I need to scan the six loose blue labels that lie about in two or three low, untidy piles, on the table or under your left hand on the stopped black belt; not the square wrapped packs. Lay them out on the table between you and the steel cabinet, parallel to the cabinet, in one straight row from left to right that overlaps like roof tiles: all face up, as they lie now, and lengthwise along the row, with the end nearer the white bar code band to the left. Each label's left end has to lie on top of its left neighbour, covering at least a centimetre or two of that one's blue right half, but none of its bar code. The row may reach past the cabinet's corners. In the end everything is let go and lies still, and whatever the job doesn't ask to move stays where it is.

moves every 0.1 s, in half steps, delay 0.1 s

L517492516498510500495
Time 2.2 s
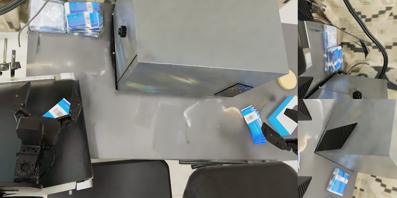C568 R655678288462559571588500547108e633651168 L484683301507530595600500492108e474654156

L533482531496522501494
L559460558492542503483e402532586
L578450575487556506485e375538638
L575440572482564515477
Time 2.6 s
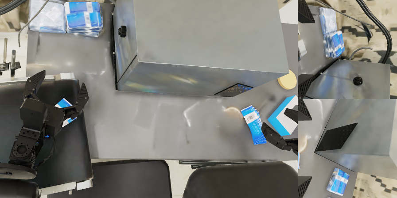C568 R655678288462559571588500547108e633651168 L494681308529537588595498470098e463657168

L568442563478568517483
L547452542476566528483
L532468522475562534489
L518480495476558542490
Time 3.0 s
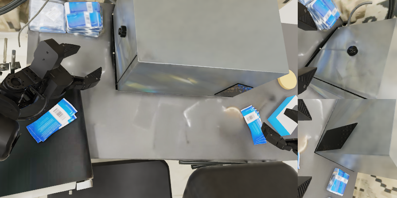C568 R655678288462559571588500547108e633651168 L508674316559558556569499428076e439653207

L507492477477554548494
L493500456480552556495
L483508442483550559500
L480512434491552560500
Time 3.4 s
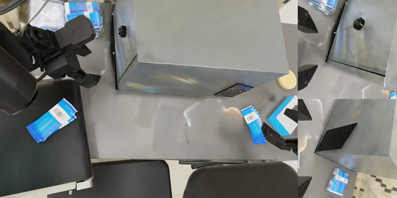C568 R655678288462559571588500547108e633651168 L509673309548585521535502407068e429632234

L480514436497556559500
L479516440500560555500
L484516448504562552500
L484516458507566547500
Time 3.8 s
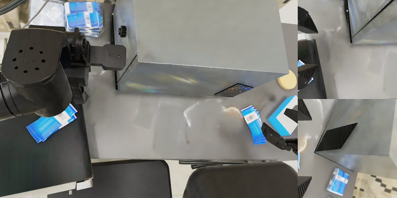C568 R655678288462559571588500547108e633651168 L504676297515599506493507400067e430615247

L488516463510570543500
L489514477514570536500
L493514481513572532500
L493512493516572526500e496466499
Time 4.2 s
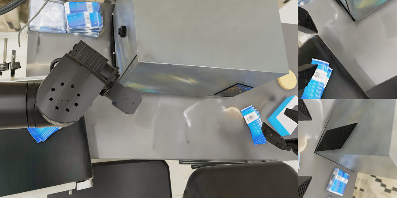C568 R655678288462559571588500547108e633651168 L502679291490598515444507418067e432607252

L497512496515574522500e490468489
L495508507517574518500
L498508510516576514500
L496508511512574510500
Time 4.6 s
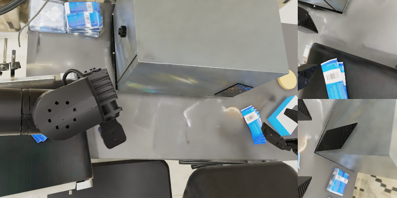C568 R655678288462559571588500547108e633651168 L502681292492593536405504468067e429601248

L493508507507574507500
L484508502497574505500
L477508495489574506500
L468506487475568512500e511484517
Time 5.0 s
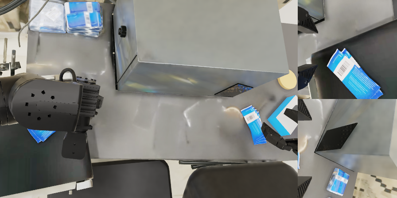C568 R655678288462559571588500547108e633651168 L501683291508593536402501518067e426598244

L460508474464562519500e532482550
L461504469455550527500
L456504460450540534500
L458504464456528533500
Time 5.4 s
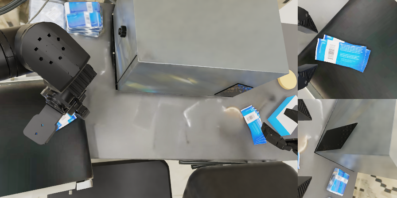C568 R655678288462559571588500547108e633651168 L494685283502600504419500558067e434593254

L460506465462518532500
L470504476474512526500
L477504483481508521500
L487502492490502512500
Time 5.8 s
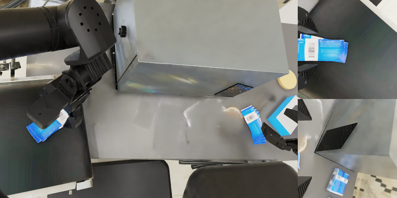C568 R655678288462559571588500547108e633651168 L487686276482596480427500568067e448589267

L494502499
hold
hold
hold
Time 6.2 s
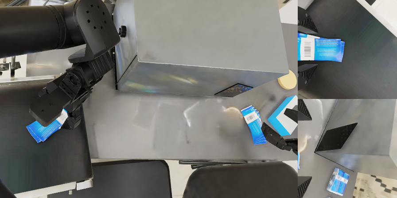C568 R655678288462559571588500547108e633651168 L486686276478595477427500568067e451589269

L498510500500502498500
L498524500
L499530496
L502528498
L502524500
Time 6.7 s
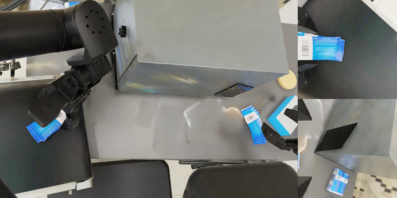C568 R655678288462559571588500547108e633651168 L485690276478595477428500570067e451592270

L502520500500500498500
L504514499
L502510500
L502506500e507492503
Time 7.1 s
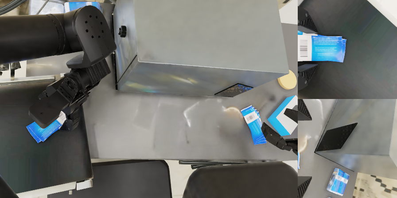C568 R655678288462559571588500547108e633651168 L485694276479595477428501570067e451595270

L502504500e507490503
L500502502500500500482
L500500500500500500482
L498502500500500500486
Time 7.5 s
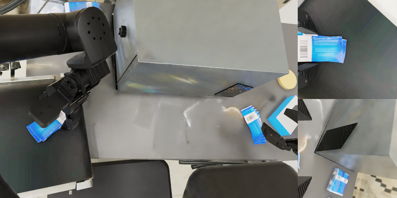C568 R655678288462559571588500547108e633651168 L486694276480595477428502570060e451594270

L498504500500500500493
L498504500500500500495
L498504500500500502495
L498504500500500502495
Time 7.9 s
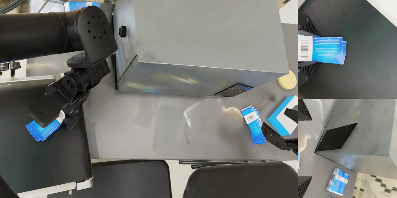C568 R655678288462559571588500547108e633651168 L486694276480595477429502570055e451594270

L498504500500498500505
L498504500
L498504500
L498504500
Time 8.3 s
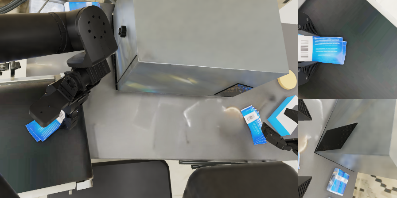C568 R655678288462559571588500547108e633651168 L486694276480595476428502570055e452593270

L498504500
L502486500500494500500
L506470499500490500500
L524458500502468502500
L542456498502446502500
L547468501503436504500
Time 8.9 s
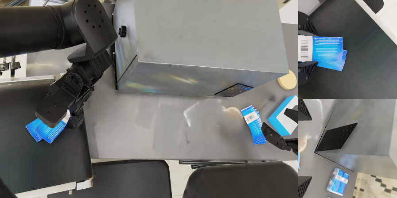C568 R655678288462559571588500547108e633651168 L491687275485595473417503556055e451588269

L548478499502432502500
L550486497500430502500
L552490494500428502500
L552496494500430502500e463498471
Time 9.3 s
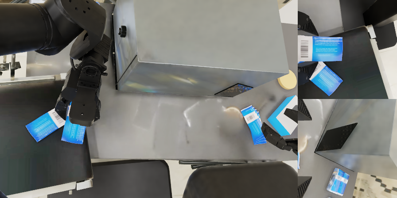C568 R655678288462559571588500547108e633651168 L502683275499595469400501507055e449581265

L553496492500430502500e463504469
L559498491500430500500
L559498491500432500500
L557502491500432500500
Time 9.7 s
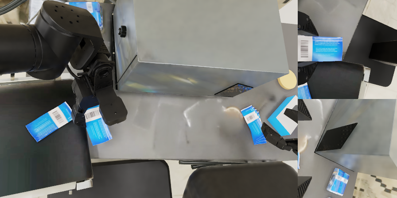C568 R655678288462559571588500547108e633651168 L514682274514595472411500455055e443580260

L555508492500432500500
L555514492500432500500e494518501
L555520492500432502500e502530512
L559536489500432500500
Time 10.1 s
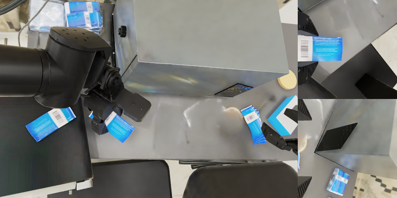C568 R655678288462559571588500547108e633651168 L528686274527595485452500412055e442582261

L561548489500434500500
L551574488498444500500
L545594491500452500500
L527592492498468500500e522598523
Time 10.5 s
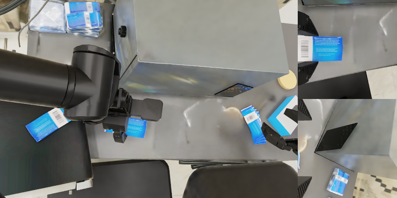C568 R655678288462559571588500547108e633651168 L538697273531595498490501400055e446592266

L515580490496484501500e511584508
L508558497498492500500
L501542496
L502520500
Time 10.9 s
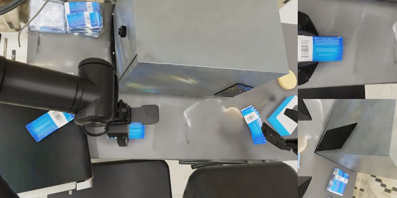C568 R655678288462559571588500547108e633651168 L540712272531595500502500400055e450606269

L500508498
hold
hold
hold
L500500500500500500514
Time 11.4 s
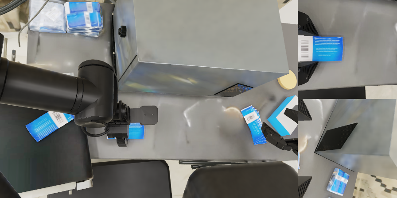C568 R655678288462559571588500547108e633651168 L540713272531595500502500400055e450607269

L500500500500500500513
L500500500500500500509
hold
hold
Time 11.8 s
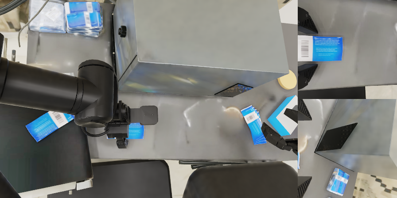C568 R655678288462559571588500547108e633651168 L540713272531595500502500400066e450607269

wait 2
L498478500504500499500
L498456500508500501500
L486416502516512502500
L476388504521526503500
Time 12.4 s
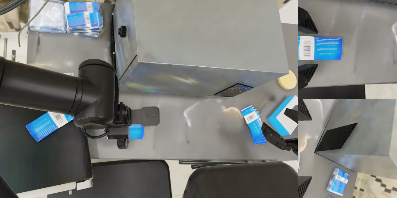C568 R655678288462559571588500547108e633651168 L539707271530595503501503400066e448603268

L460392506519548507500
L446408506518566509500e452426449
L433436500512572512500e449442441
L434458494506574515500
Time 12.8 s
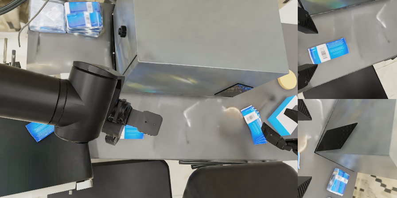C568 R655678288462559571588500547108e633651168 L531688273527596504462515409066e441588261

L430476494503574518500
L429482500502572516500
L430490504500570516500e487492480
L432494504500572516500e495502497
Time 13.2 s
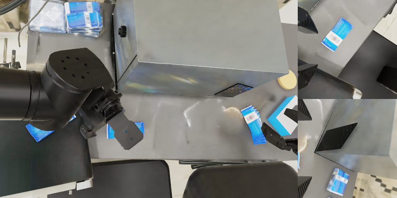C568 R655678288462559571588500547108e633651168 L518682271516599494417510444066e436580254

L438498503498574514500
L436498504498572514500
L436500506498574514500
L436500506496574515500
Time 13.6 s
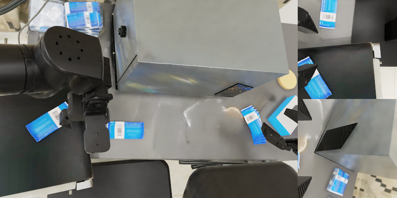C568 R655678288462559571588500547108e633651168 L504681271500599489400500497066e438580255

L438502503494574515500e525510529
L440504503494574515500e522518527
L446508502489570510500
L448508502487568508500
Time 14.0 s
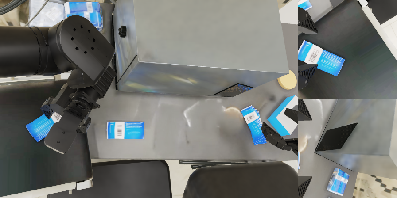C568 R655678288462559571588500547108e633651168 L490682272483598490414491551066e443581261

L458512500485552506500
L469514499482540503500
L482514501482522501500
L494514499484508498500
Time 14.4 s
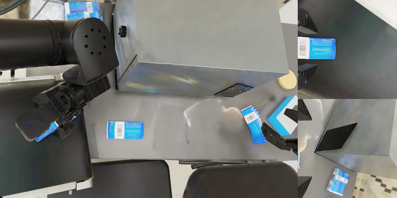C568 R655678288462559571588500547108e633651168 L482685272475596486438496578066e447585265

L498510502492502499500
L502504500
hold
hold
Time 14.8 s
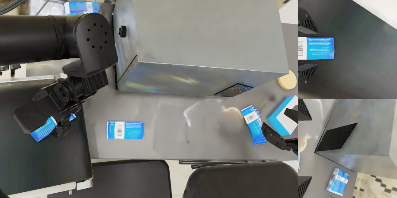C568 R655678288462559571588500547108e633651168 L481686272475595481440500580066e448588267

hold
L500510500
L500522498
L499528496
L500526498
L502522500e505504503
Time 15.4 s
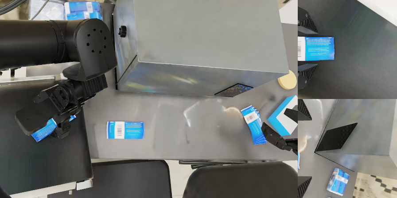C568 R655678288462559571588500547108e633651168 L481690272475595481440500580066e448590268

L502518500e507498505
L498512500
L498508498
L500506498
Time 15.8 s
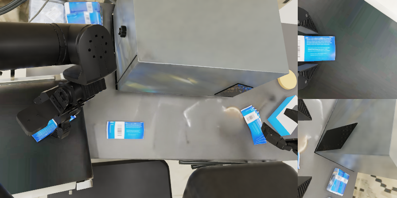C568 R655678288462559571588500547108e633651168 L481693272475595481440500580066e449591268

L500506498
L500502498500500500483
L500500500500498500483e509482503
L500500500500498500487e509482503
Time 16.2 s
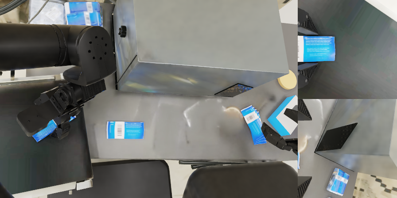C568 R655678288462559571588500547108e633651168 L481694272475595482440500580059e449592268

L499502496500500500494
L499502496500500500495
L499502496500500500495
L499502496500500500505
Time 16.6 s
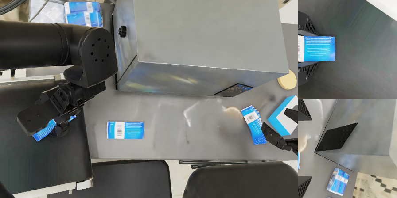C568 R655678288462559571588500547108e633651168 L481694272475595482440500580054e450589269

hold
hold
hold
L506484499503492495500
L512466498506488489500
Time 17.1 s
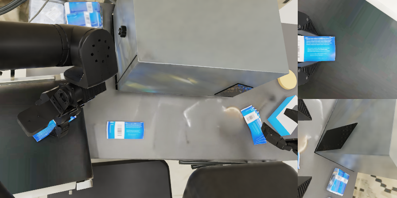C568 R655678288462559571588500547108e633651168 L482693271476595482439500579054e450589268

L539454504512466488500
L570454506514444488500
L576464507513432494500
L580476504510428497500
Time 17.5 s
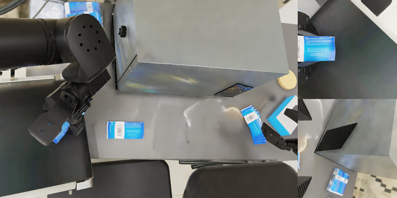C568 R655678288462559571588500547108e633651168 L493685271490598484418501557054e445582263

L581484502506428499500
L583488502504428501500
L585494501504428501500e503508506
L587496499502428500500e508514511
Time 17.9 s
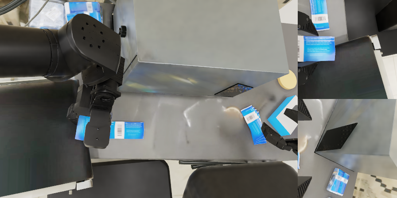C568 R655678288462559571588500547108e633651168 L511682272499599485400500504054e446578263

L592498494500428498500
L591498499502428500500
L591502499500430500500
L591506499500430500500e553536543
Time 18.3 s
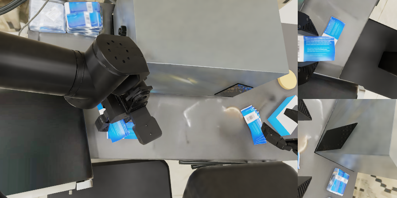C568 R655678288462559571588500547108e633651168 L529682272507599487414500450054e452581267

L593514498500428498500e558562548
L596518494497428496500
L597532498497428494500
L601542501499428490500
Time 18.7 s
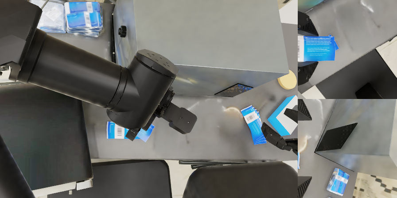C568 R655678288462559571588500547108e633651168 L547686273513599493453500412054e464594276

L590566497496436484500
L586588493493440481500
L553594490492458485500
L533586491494476485500e484552476
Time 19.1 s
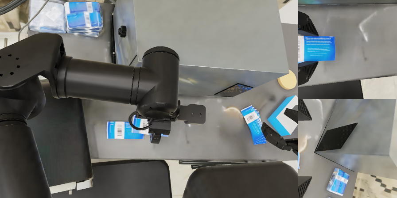C568 R655678288462559571588500547108e633651168 L564701273524597500495502400054e474625276

L514562496496490488500e474504492
L494548501499496496500
L498522502
L500508498
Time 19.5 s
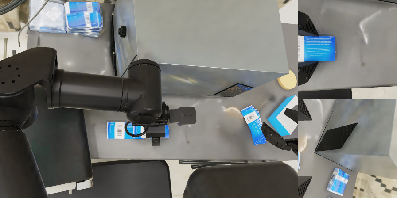C568 R655678288462559571588500547108e633651168 L567712273531595501502500400054e471631273

hold
hold
L502500502500500500514
L500500500500500500513
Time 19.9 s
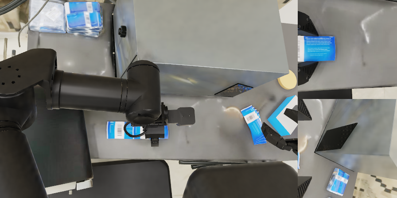C568 R655678288462559571588500547108e633651168 L566713273531595501503500400056e471631273

L500500500500500500510
hold
hold
hold
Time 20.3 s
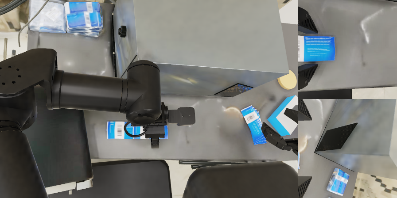C568 R655678288462559571588500547108e634651169 L567713273531595501503500400066e471631273

hold
R507514503495500497493 L498484500
R513528508491500495493 L494468499
R522556513480502491477 L474442502
R529578518474502486480e574474523 L452426501e450440503
R525582518467500483472e590470537 L428424505e422426493
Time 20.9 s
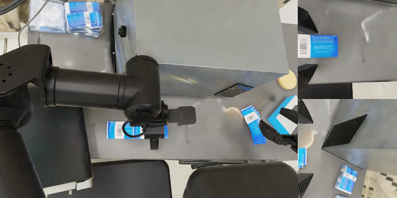C568 R659686290467568566589500545094e640649171 L563705271530595499503498400066e467628272

R522586513461500482480 L410430505
R514564510465498483485 L398440495
R505544509472498486492 L396442495
R503526506480498489500 L402450496
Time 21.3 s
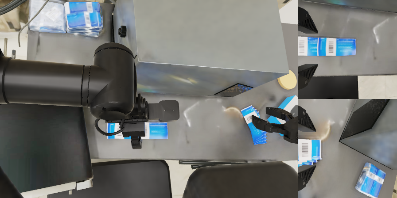C568 R663701292477585546590500544069e656645181 L544692270531595499503498400066e449615267

R499514504487498492500 L411456497e414446428
R500506502493500497500 L428466495e434452435
L441472497
L463482495
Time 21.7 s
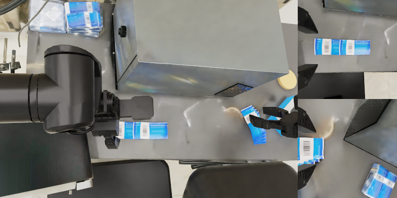C568 R664704292480590539589500545067e661643187 L527684270531595500503499400066e433606254

L477488497
L490496498
L496498501
hold
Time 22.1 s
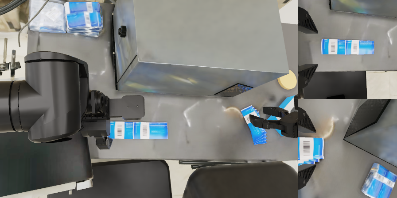C568 R664704293480590539589500545067e661643187 L523682269531595501503500400066e429604249

hold
R497512505500498500477
R495522509500496500477
R495526509500496498483
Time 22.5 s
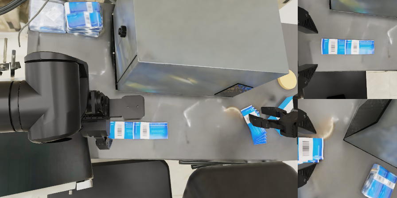C568 R663705293479590539589501546056e661643187 L523682269531595500503500400066e429604249

R497524509500496498493
R497522507
R501518504
R500512502
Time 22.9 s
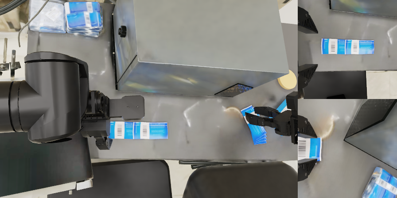C568 R662710294479590538588500548045e661644188 L523682269531595500503500400066e429604249

R502508502
R502504502
hold
hold
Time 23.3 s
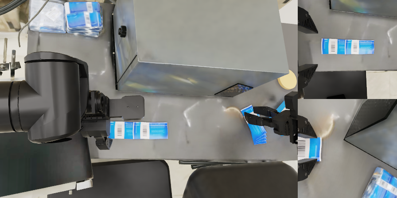C568 R662711295479590538588500548044e661644189 L523682269531595500503500400066e429604249

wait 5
R500502498500500500519
R500502498500500500519
R497506496502500500514
R498508498502498498505
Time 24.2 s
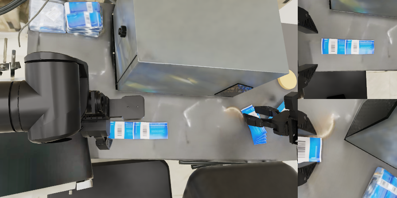C568 R662712295480590539588500548060e661645188 L523682269531595500503500400066e429604249

R498506498
R498502500
R498500500500500500486
R498498500500500500486
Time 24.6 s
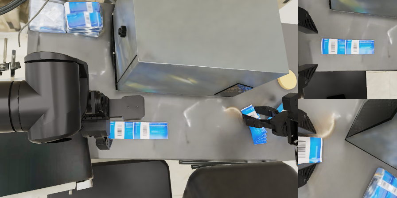C568 R662713295480590539588498548061e660645188 L523682269531595500503500400066e429604249

R498500498500500500489
R493502497500500502494
R493502497500500502494
R493502497498498502494
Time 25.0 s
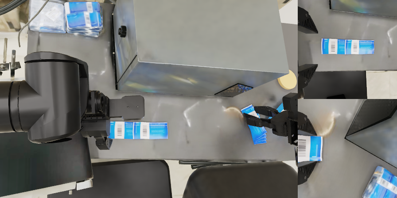C568 R663712295481590540588497547054e660645188 L523682269531595500503500400066e429604249

R493500497498498500504
R493502497
R495502497
R495500497
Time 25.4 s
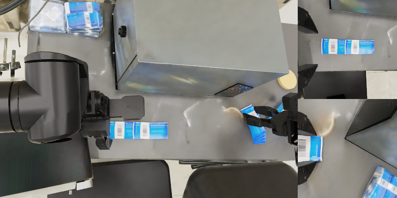C568 R663712295481590540588497548054e660645188 L523682269531595500503500400066e429604249

R495500497
R495484497
R495468497
R498462502
R499464504
R498478502
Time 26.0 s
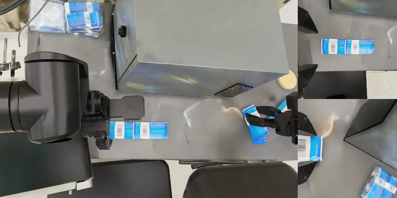C568 R663708294481590539588498548054e661644188 L523682269531595500503500400066e429604249

R498488502
R496494501
R496496501
R496496503
R498496502
R498496502
R496496503
R496496503
R496496503
R496496503
R496496503
R496496503
R498496500
hold
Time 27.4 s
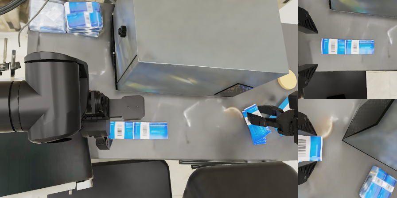C568 R662706294481590539588498548054e661643188 L523682269531595500503500400066e429604249

hold
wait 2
R492492499509498507500
R484484498518494511500
R445484482520482515500
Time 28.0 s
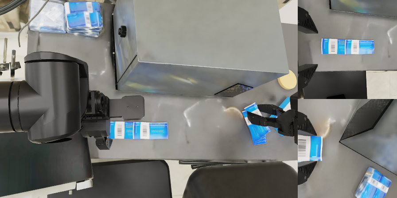C568 R660704295477587543587498550054e660643185 L523682269531595500503500400066e429604249

R407484472523468517500
R379490463514460514500
R373498460505456509500
R365500464503454506500
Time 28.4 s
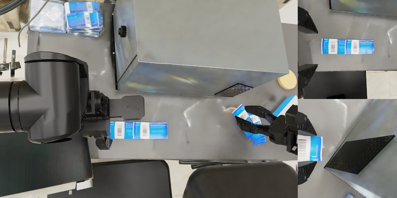C568 R641701290457578546572499569054e653642175 L523682269531595500503500400066e429604249

R369504463500454502500
R365504464500452500500
R363504464500452500500
R361508464498452498500
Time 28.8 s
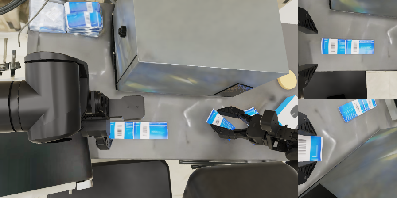C568 R614701283444577530546499589054e658639178 L523682269531595500503500400066e429604249

R363510466497452496500
R370516469499454490500
R376524470498454486500
R399532477499462480500
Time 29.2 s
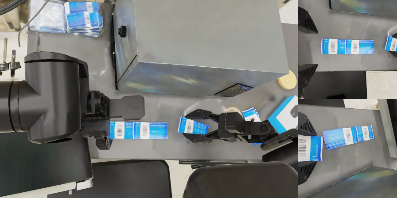C568 R587705276441580509515500599054e666641194 L523682269531595500503500400066e429604249

R423538485500472476500
R452532491501484480500
R473524498502490484500
R490512500500496490500
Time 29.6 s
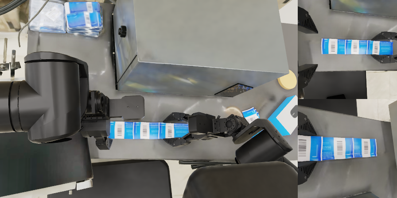C568 R575712273454589499499500600054e666646215 L523682269531595500503500400066e429604249

R494502503
hold
hold
hold
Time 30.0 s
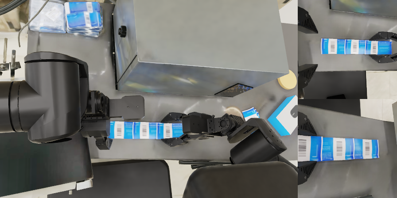C568 R574713273456590499497500600054e665647219 L523682269531595500503500400066e429604249

hold
R500502500500500500514
R500502500500500500512
R500500500500500500509
hold
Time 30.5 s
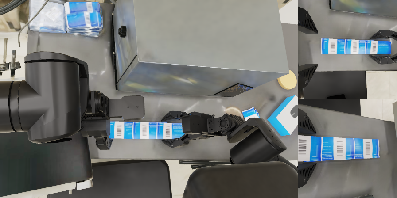C568 R574713273457590499497500600064e665647219 L523682269531595500503500400066e429604249

hold
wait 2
R506486501500502510500
R510470502501504518500
R552462512501518522500
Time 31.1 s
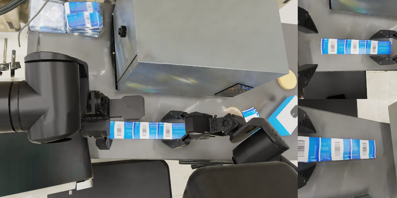C568 R573711273452588499498500600065e666646215 L523682269531595500503500400066e429604249

R582456518502530526500
R617468525503542518500
R633482523500548510500
R635490522499548506500
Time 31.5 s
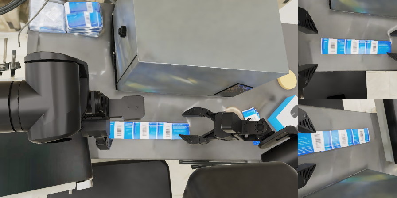C568 R589702277439578513519499598065e667638193 L523682269531595500503500400066e429604249

R631492527501548504500
R629494527500548502500
R629494527500548500500
R629498527500548498500
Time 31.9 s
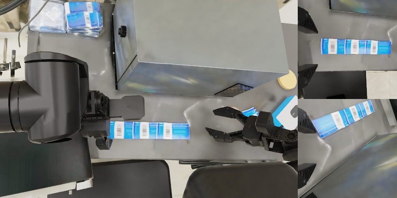C568 R615700283444576533550500586065e659637176 L523682269531595500503500400066e429604249

R629498527500548498500
R628498529497546496500
R628498531495546495500
R618500531493544493500
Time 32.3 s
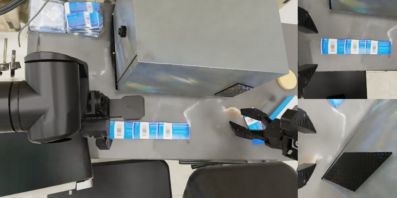C568 R641701288460579547576501565065e654640172 L523682269531595500503500400066e429604249

R611504528491542491500
R586508523484530490500
R566512520480522489500
R535510515484512490500
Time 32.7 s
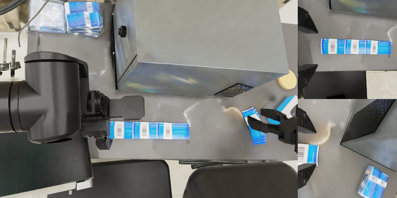C568 R662703291478586546591501542065e656643180 L523682269531595500503500400066e429604249

R512508510487504494500
R503504506493500497500
R501498506
hold
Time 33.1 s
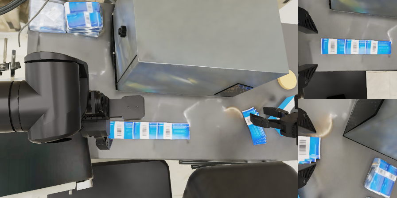C568 R665704293483590541592500539065e661643187 L523682269531595500503500400066e429604249

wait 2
R498514502
R495526505500500498500
R493532505
R493530507
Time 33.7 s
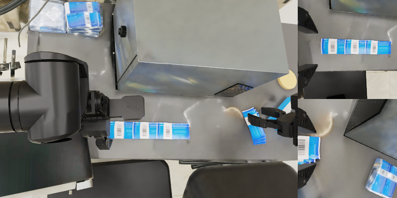C568 R664708294484590541592499539065e661644187 L523682269531595500503500400066e429604249

R497524505500500498500
R496520503
R498514502
R500510500
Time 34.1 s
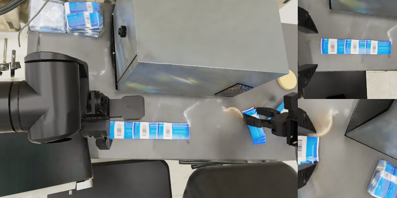C568 R663712294484590540592498539065e660645188 L523682269531595500503500400066e429604249

R502506502
R500504502
R500502502500500500483
R500500500500500500483
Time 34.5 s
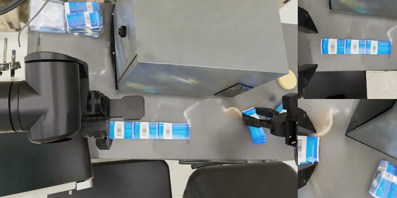C568 R664713295485590541592498539064e660646188 L523682269531595500503500400066e429604249

R500500500500500500487
R495502497500500502494
R495504497500500502494
R497504496498500502494
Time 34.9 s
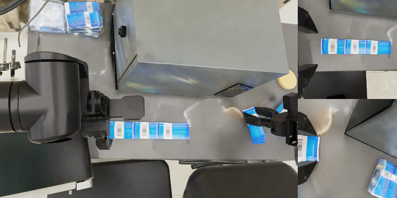C568 R664713295485590541592497539055e659646188 L523682269531595500503500400066e429604249

R497504496498500500504
R497504496
R497502496
R497502496
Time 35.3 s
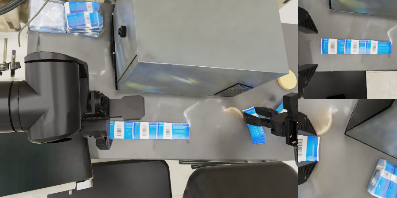C568 R664713295485590541592497539055e659646188 L523682269531595500503500400066e429604249

R497504496
R497504496
R497504496
R497504496
R497504496
R498502498
R498486498
R498470498
R500462502
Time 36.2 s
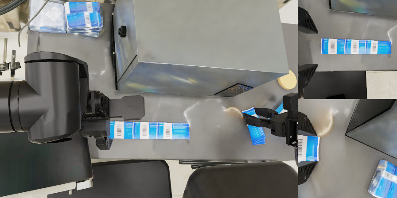C568 R663711294484590540592499539055e660645188 L523682269531595500503500400066e429604249

R503462506
R503478504
R503490504
R500496502
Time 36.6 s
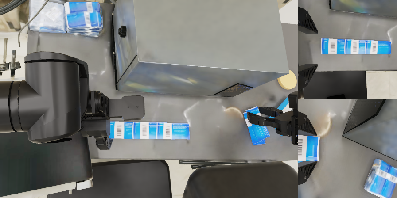C568 R663707294485590540592498539055e661644188 L523682269531595500503500400066e429604249

R500496502
R500496502
R501496504
R501494504
R500496502
R501496504
R501494504
R501494504
R501496504
R501496504
R501496504
R501494504
R501494504
R501496504
R500496502
R500496502
R500496502
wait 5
R491488493500494500500
R482474485500488500500
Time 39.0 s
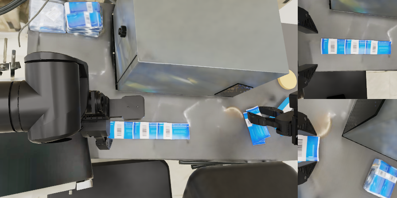C568 R663706294484590541592498539055e661643187 L523682269531595500503500400066e429604249

R449476459500472500500
R421482435500456500500
R404496415498446500500
R398504410498444498500
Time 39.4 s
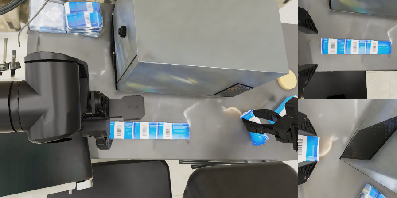C568 R650701286474589537579498561055e662636180 L523682269531595500503500400066e429604249

R385508422496440499500
R375508438496438501500
R367506465496438501500
R364506480496438501500
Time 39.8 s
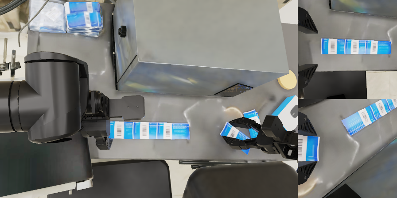C568 R623702272460590519542499591055e668625180 L523682269531595500503500400066e429604249

R366510500500440500500
R374518509500444500500
R404536510500458498500
R437550509500470498500
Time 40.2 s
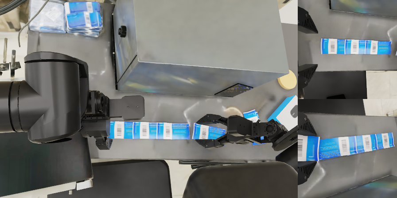C568 R600705273456590504508500600055e677624201 L523682269531595500503500400066e429604249

R470548502500484500500
R490536503
R498522500
R500508502
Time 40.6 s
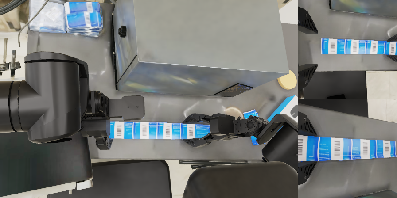C568 R593713273456590499498500600055e679624214 L523682269531595500503500400066e429604249

R501502504
R503502504
hold
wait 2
R502500502500500498514
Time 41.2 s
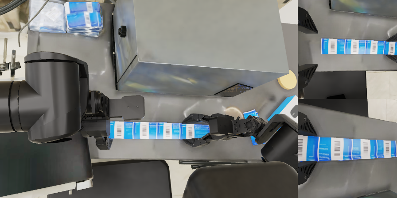C568 R593713273456590499498500600055e679625215 L523682269531595500503500400066e429604249

R502500502500500498512
R500500500500500500509
hold
hold
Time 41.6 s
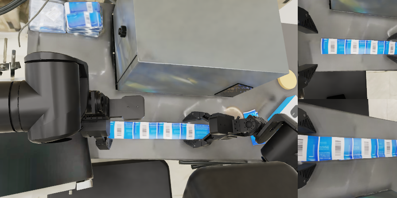C568 R594713273456590499498500600065e679625215 L523682269531595500503500400066e429604249

hold
hold
R506482501500504500500
R512466502500506502500
R548454509501524506500
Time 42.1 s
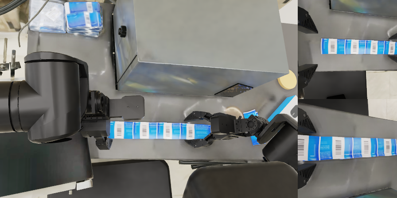C568 R595711274456590500499499600065e678624211 L523682269531595500503500400066e429604249

R585450516500544510500
R618464519501558510500
R631474525504564512500
R635486522504566514500
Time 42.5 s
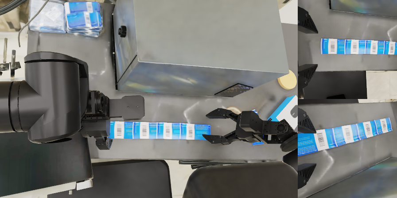C568 R612702278452586516530499595065e673626189 L523682269531595500503500400066e429604249

R637490526506566511500
R637496526508566511500
R638496528510568511500
R629500527511564508500
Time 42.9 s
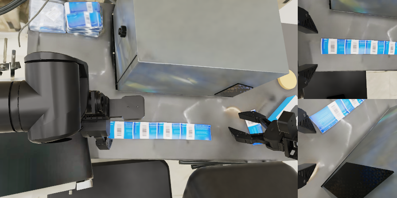C568 R639700283458581541570500571065e659631171 L523682269531595500503500400066e429604249

R622502528511560506500
R598508522509550507500
R580510518509540505500
R548516513507524503500
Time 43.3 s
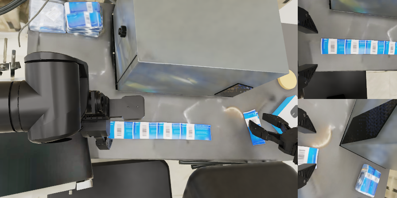C568 R664702288477576561593499536065e648640168 L523682269531595500503500400066e429604249

R526518508504512501500
R509512505
R500504502
hold
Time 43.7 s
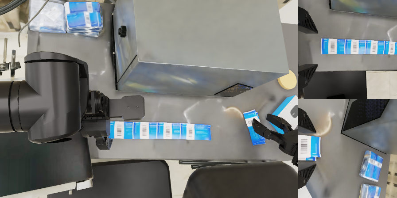C568 R668704288480575563595499531065e646643169 L523682269531595500503500400066e429604249

hold
R495512507
R490524514
R488530514
R490528512500502500500
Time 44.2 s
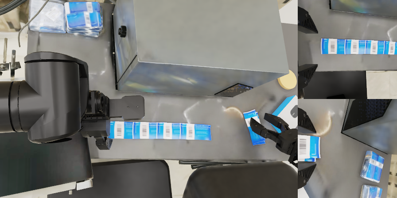C568 R667707290480575564595499530065e646644170 L523682269531595500503500400066e429604249

R493526509
R493522507e509496503
R496516503e510492500
R498512498
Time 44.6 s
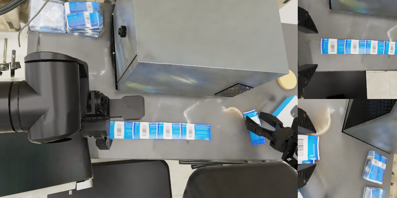C568 R666712292481574564596499529065e646646171 L523682269531595500503500400066e429604249

R498508498
R500506500
R500502500500500500483
R500500500500500500483
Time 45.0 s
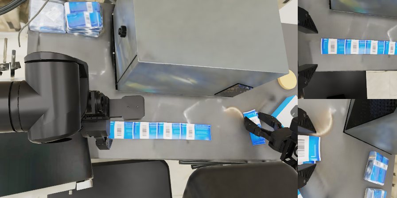C568 R666713292481574564596499529064e646645171 L523682269531595500503500400066e429604249

R498500500500500500487e508492499
R496504499500498500494e508492499
R495504497500498500494
R497504496498500502494
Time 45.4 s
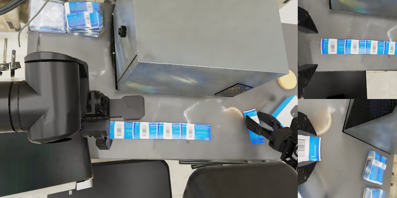C568 R666712292481574565596498530055e647644171 L523682269531595500503500400066e429604249

R499504496498500502504
R500504498
R500504498
R500504498
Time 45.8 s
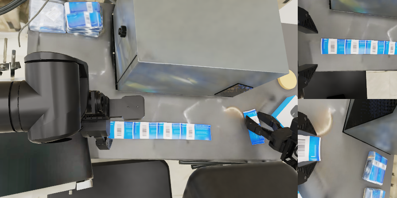C568 R666712292481574565595499530055e647644171 L523682269531595500503500400066e429604249

R500504498
R500504498
R495486497498498500500
R491470495498494500500
R462454488500472500500
R438446479502452500500
R425462471500442498500
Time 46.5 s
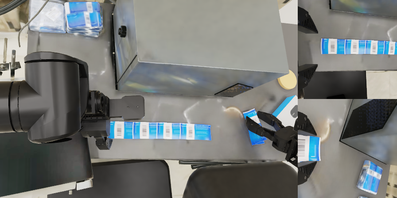C568 R660706290471574561590500543055e651640170 L523682269531595500503500400066e429604249

R420478467500436498500
R414490466498434498500
R416500466498436498500
R412504467498434500500
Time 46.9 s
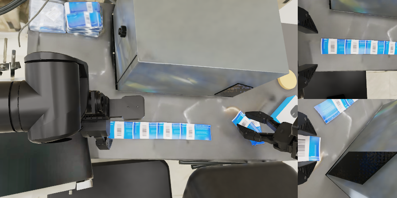C568 R642701284448574542562499579055e660631172 L523682269531595500503500400066e429604249

R414508466498434500500
R419516470498438500500
R421522473500440500500
R438536479500452500500
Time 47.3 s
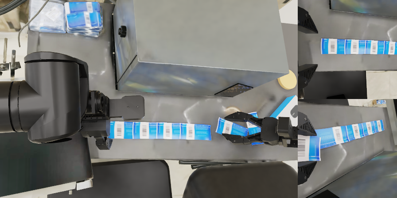C568 R625703277434574513520500598055e669629183 L523682269531595500503500400066e429604249

R453544485500464500500
R472540490498480500500
R488530498500492500500
R496516501
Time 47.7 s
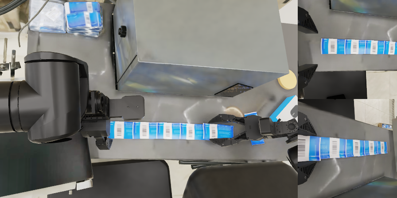C568 R617711274433574499498500600055e673630194 L523682269531595500503500400066e429604249

R498504500
hold
hold
R500500500500498500514
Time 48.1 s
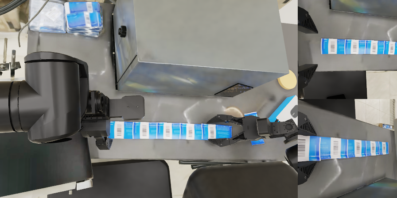C568 R616712274433574499498500600055e673631195 L523682269531595500503500400066e429604249

R500500500500500500512
R500500500500500500509
hold
hold
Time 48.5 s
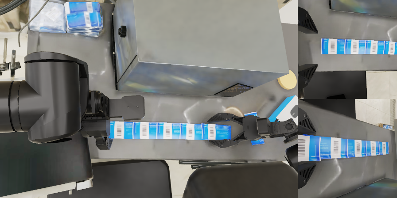C568 R617712274433574498498500600065e673631195 L523682269531595500503500400066e429604249

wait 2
R504482499500504500500
R510466500500508500500
R539454502500530500500
R565448504500550500500
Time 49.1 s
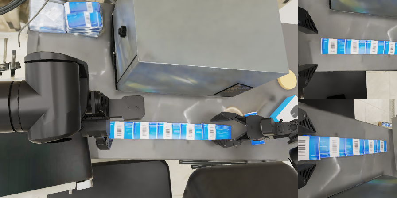C568 R619707275433574503504500600065e672629190 L523682269531595500503500400066e429604249

R585462503498564500500
R594474504500568500500
R595486502500568500500
R593492502500568500500
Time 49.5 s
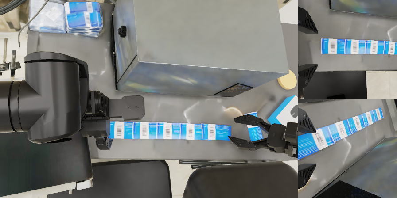C568 R636701276441574531547500588065e662628172 L523682269531595500503500400066e429604249

R593496502500568500500
R591496502500568500500
R587500503500566500500
R582502506500562500500
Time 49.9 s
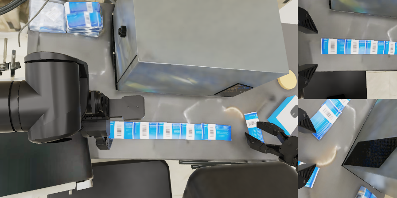C568 R656701277463575555584500555065e649630161 L523682269531595500503500400066e429604249

R566506506502550502500
R552508506502540502500
R533516503500526500500e490510501
R517516506502514500500e504498501
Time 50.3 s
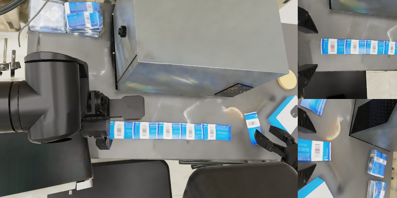C568 R669703278484575565597500523065e641635159 L523682269531595500503500400066e429604249

R506514499
R499506496
hold
hold
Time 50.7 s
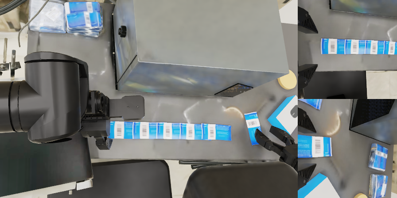C568 R670705278487574566598500519065e642636160 L523682269531595500503500400066e429604249

R495512509
R492522517
R489528522
R491528520e520504515
R494526513e520496511
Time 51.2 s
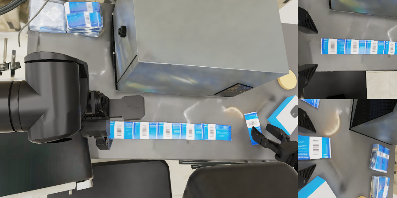C568 R669709281487574566598500519065e643637162 L523682269531595500503500400066e429604249

R495524505
R496518503
R498512502
R500508502
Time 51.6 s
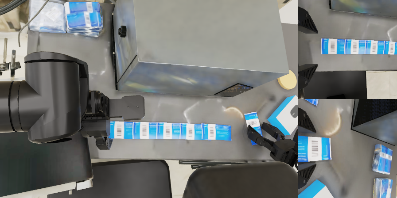C568 R668713283487574566598500519065e645637163 L523682269531595500503500400066e429604249

R500506500e514488502
R500502502500502500483e516486500
R501502496498500500483
R499502496498500500486
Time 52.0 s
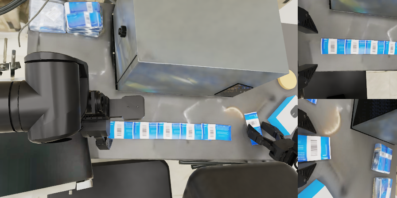C568 R668713283487574566598500519058e647636163 L523682269531595500503500400066e429604249

R501504496498500500494
R501504496498500500494
R501504496498500500494
R501504496498500500504
R501504496
R501504496
R501504496
R501504496
R501502496
R497484496500496500500
R495466497500492500500
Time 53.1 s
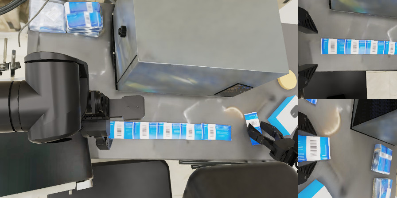C568 R668713283487574565598500519054e648635163 L523682269531595500503500400066e429604249

R482448499502468500500
R469442499502446500500
R471460492501438496500
R468476491501434496500
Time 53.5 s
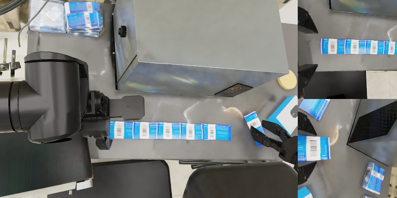C568 R663704281469574559589502545054e655628165 L523682269531595500503500400066e429604249

R464488489502432498500
R466492491502432498500
R464500491500432500500
R463502495502430500500
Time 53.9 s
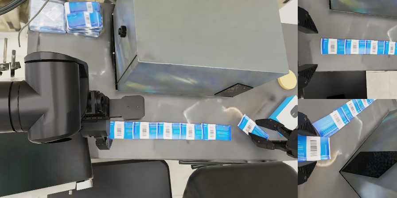C568 R655702277444574537557501582054e666623174 L523682269531595500503500400066e429604249

R463510495502434500500
R465516495502436500500
R471530496502448500500
R476540502502458500500
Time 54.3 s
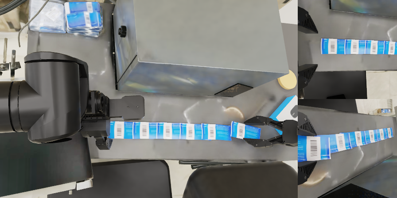C568 R648705275434574508513501599054e675623191 L523682269531595500503500400066e429604249

R484538500500474500500
R493530505502488500500e498522529
R494516503e495518507
R495502505
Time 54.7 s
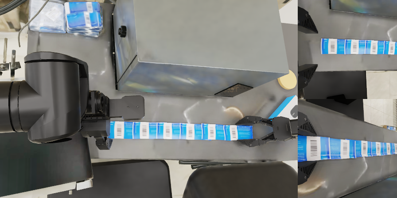C568 R646712274433575498498501600055e677626201 L523682269531595500503500400066e429604249

R496498503
R496498503
R496498503
R496498503
R496498503
R496498503
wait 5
R500500500500500500514
R500500500500500500512
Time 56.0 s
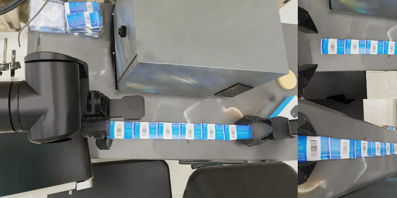C568 R645712275433574498497500600055e676627201 L523682269531595500503500400066e429604249

R500500500500500500509
hold
hold
hold
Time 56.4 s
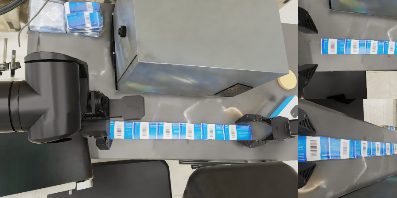C568 R645712275433574498497500600065e677627201 L523682269531595500503500400066e429604249

hold
R502484502
R504468501
R522444501
R538428498
R547438503
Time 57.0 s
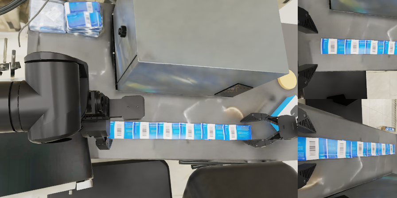C568 R649702275433574498497500600065e677624199 L523682269531595500503500400066e429604249

R547454503
R536470501
R525480502e509480507
R512492500e507482505
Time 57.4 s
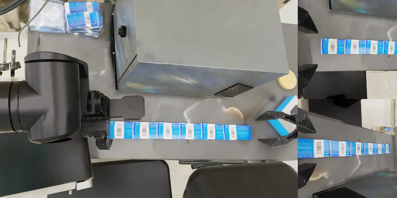C568 R655695275433574498497500600065e678622199 L523682269531595500503500400066e429604249

R508498499
hold
hold
hold
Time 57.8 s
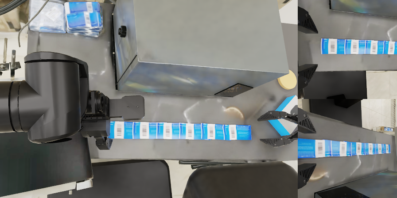C568 R656695275433574498497500600065e679620199 L523682269531595500503500400066e429604249

hold
hold
hold
hold
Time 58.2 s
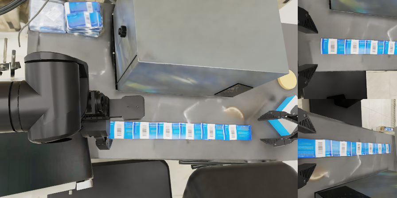C568 R657695275433574498497500600065e679620199 L523682269531595500503500400066e429604249

hold
hold
hold
hold
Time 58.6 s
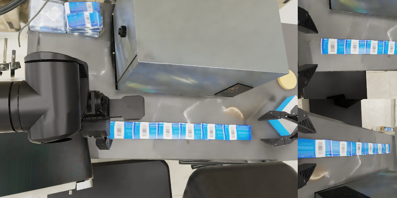C568 R657694275433574498497500600065e679620199 L523682269531595500503500400066e429604249

hold
hold
hold
hold
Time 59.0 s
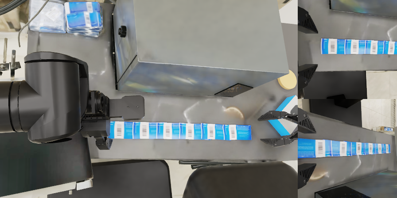C568 R657694275433574498497500600065e679620199 L523682269531595500503500400066e429604249

done
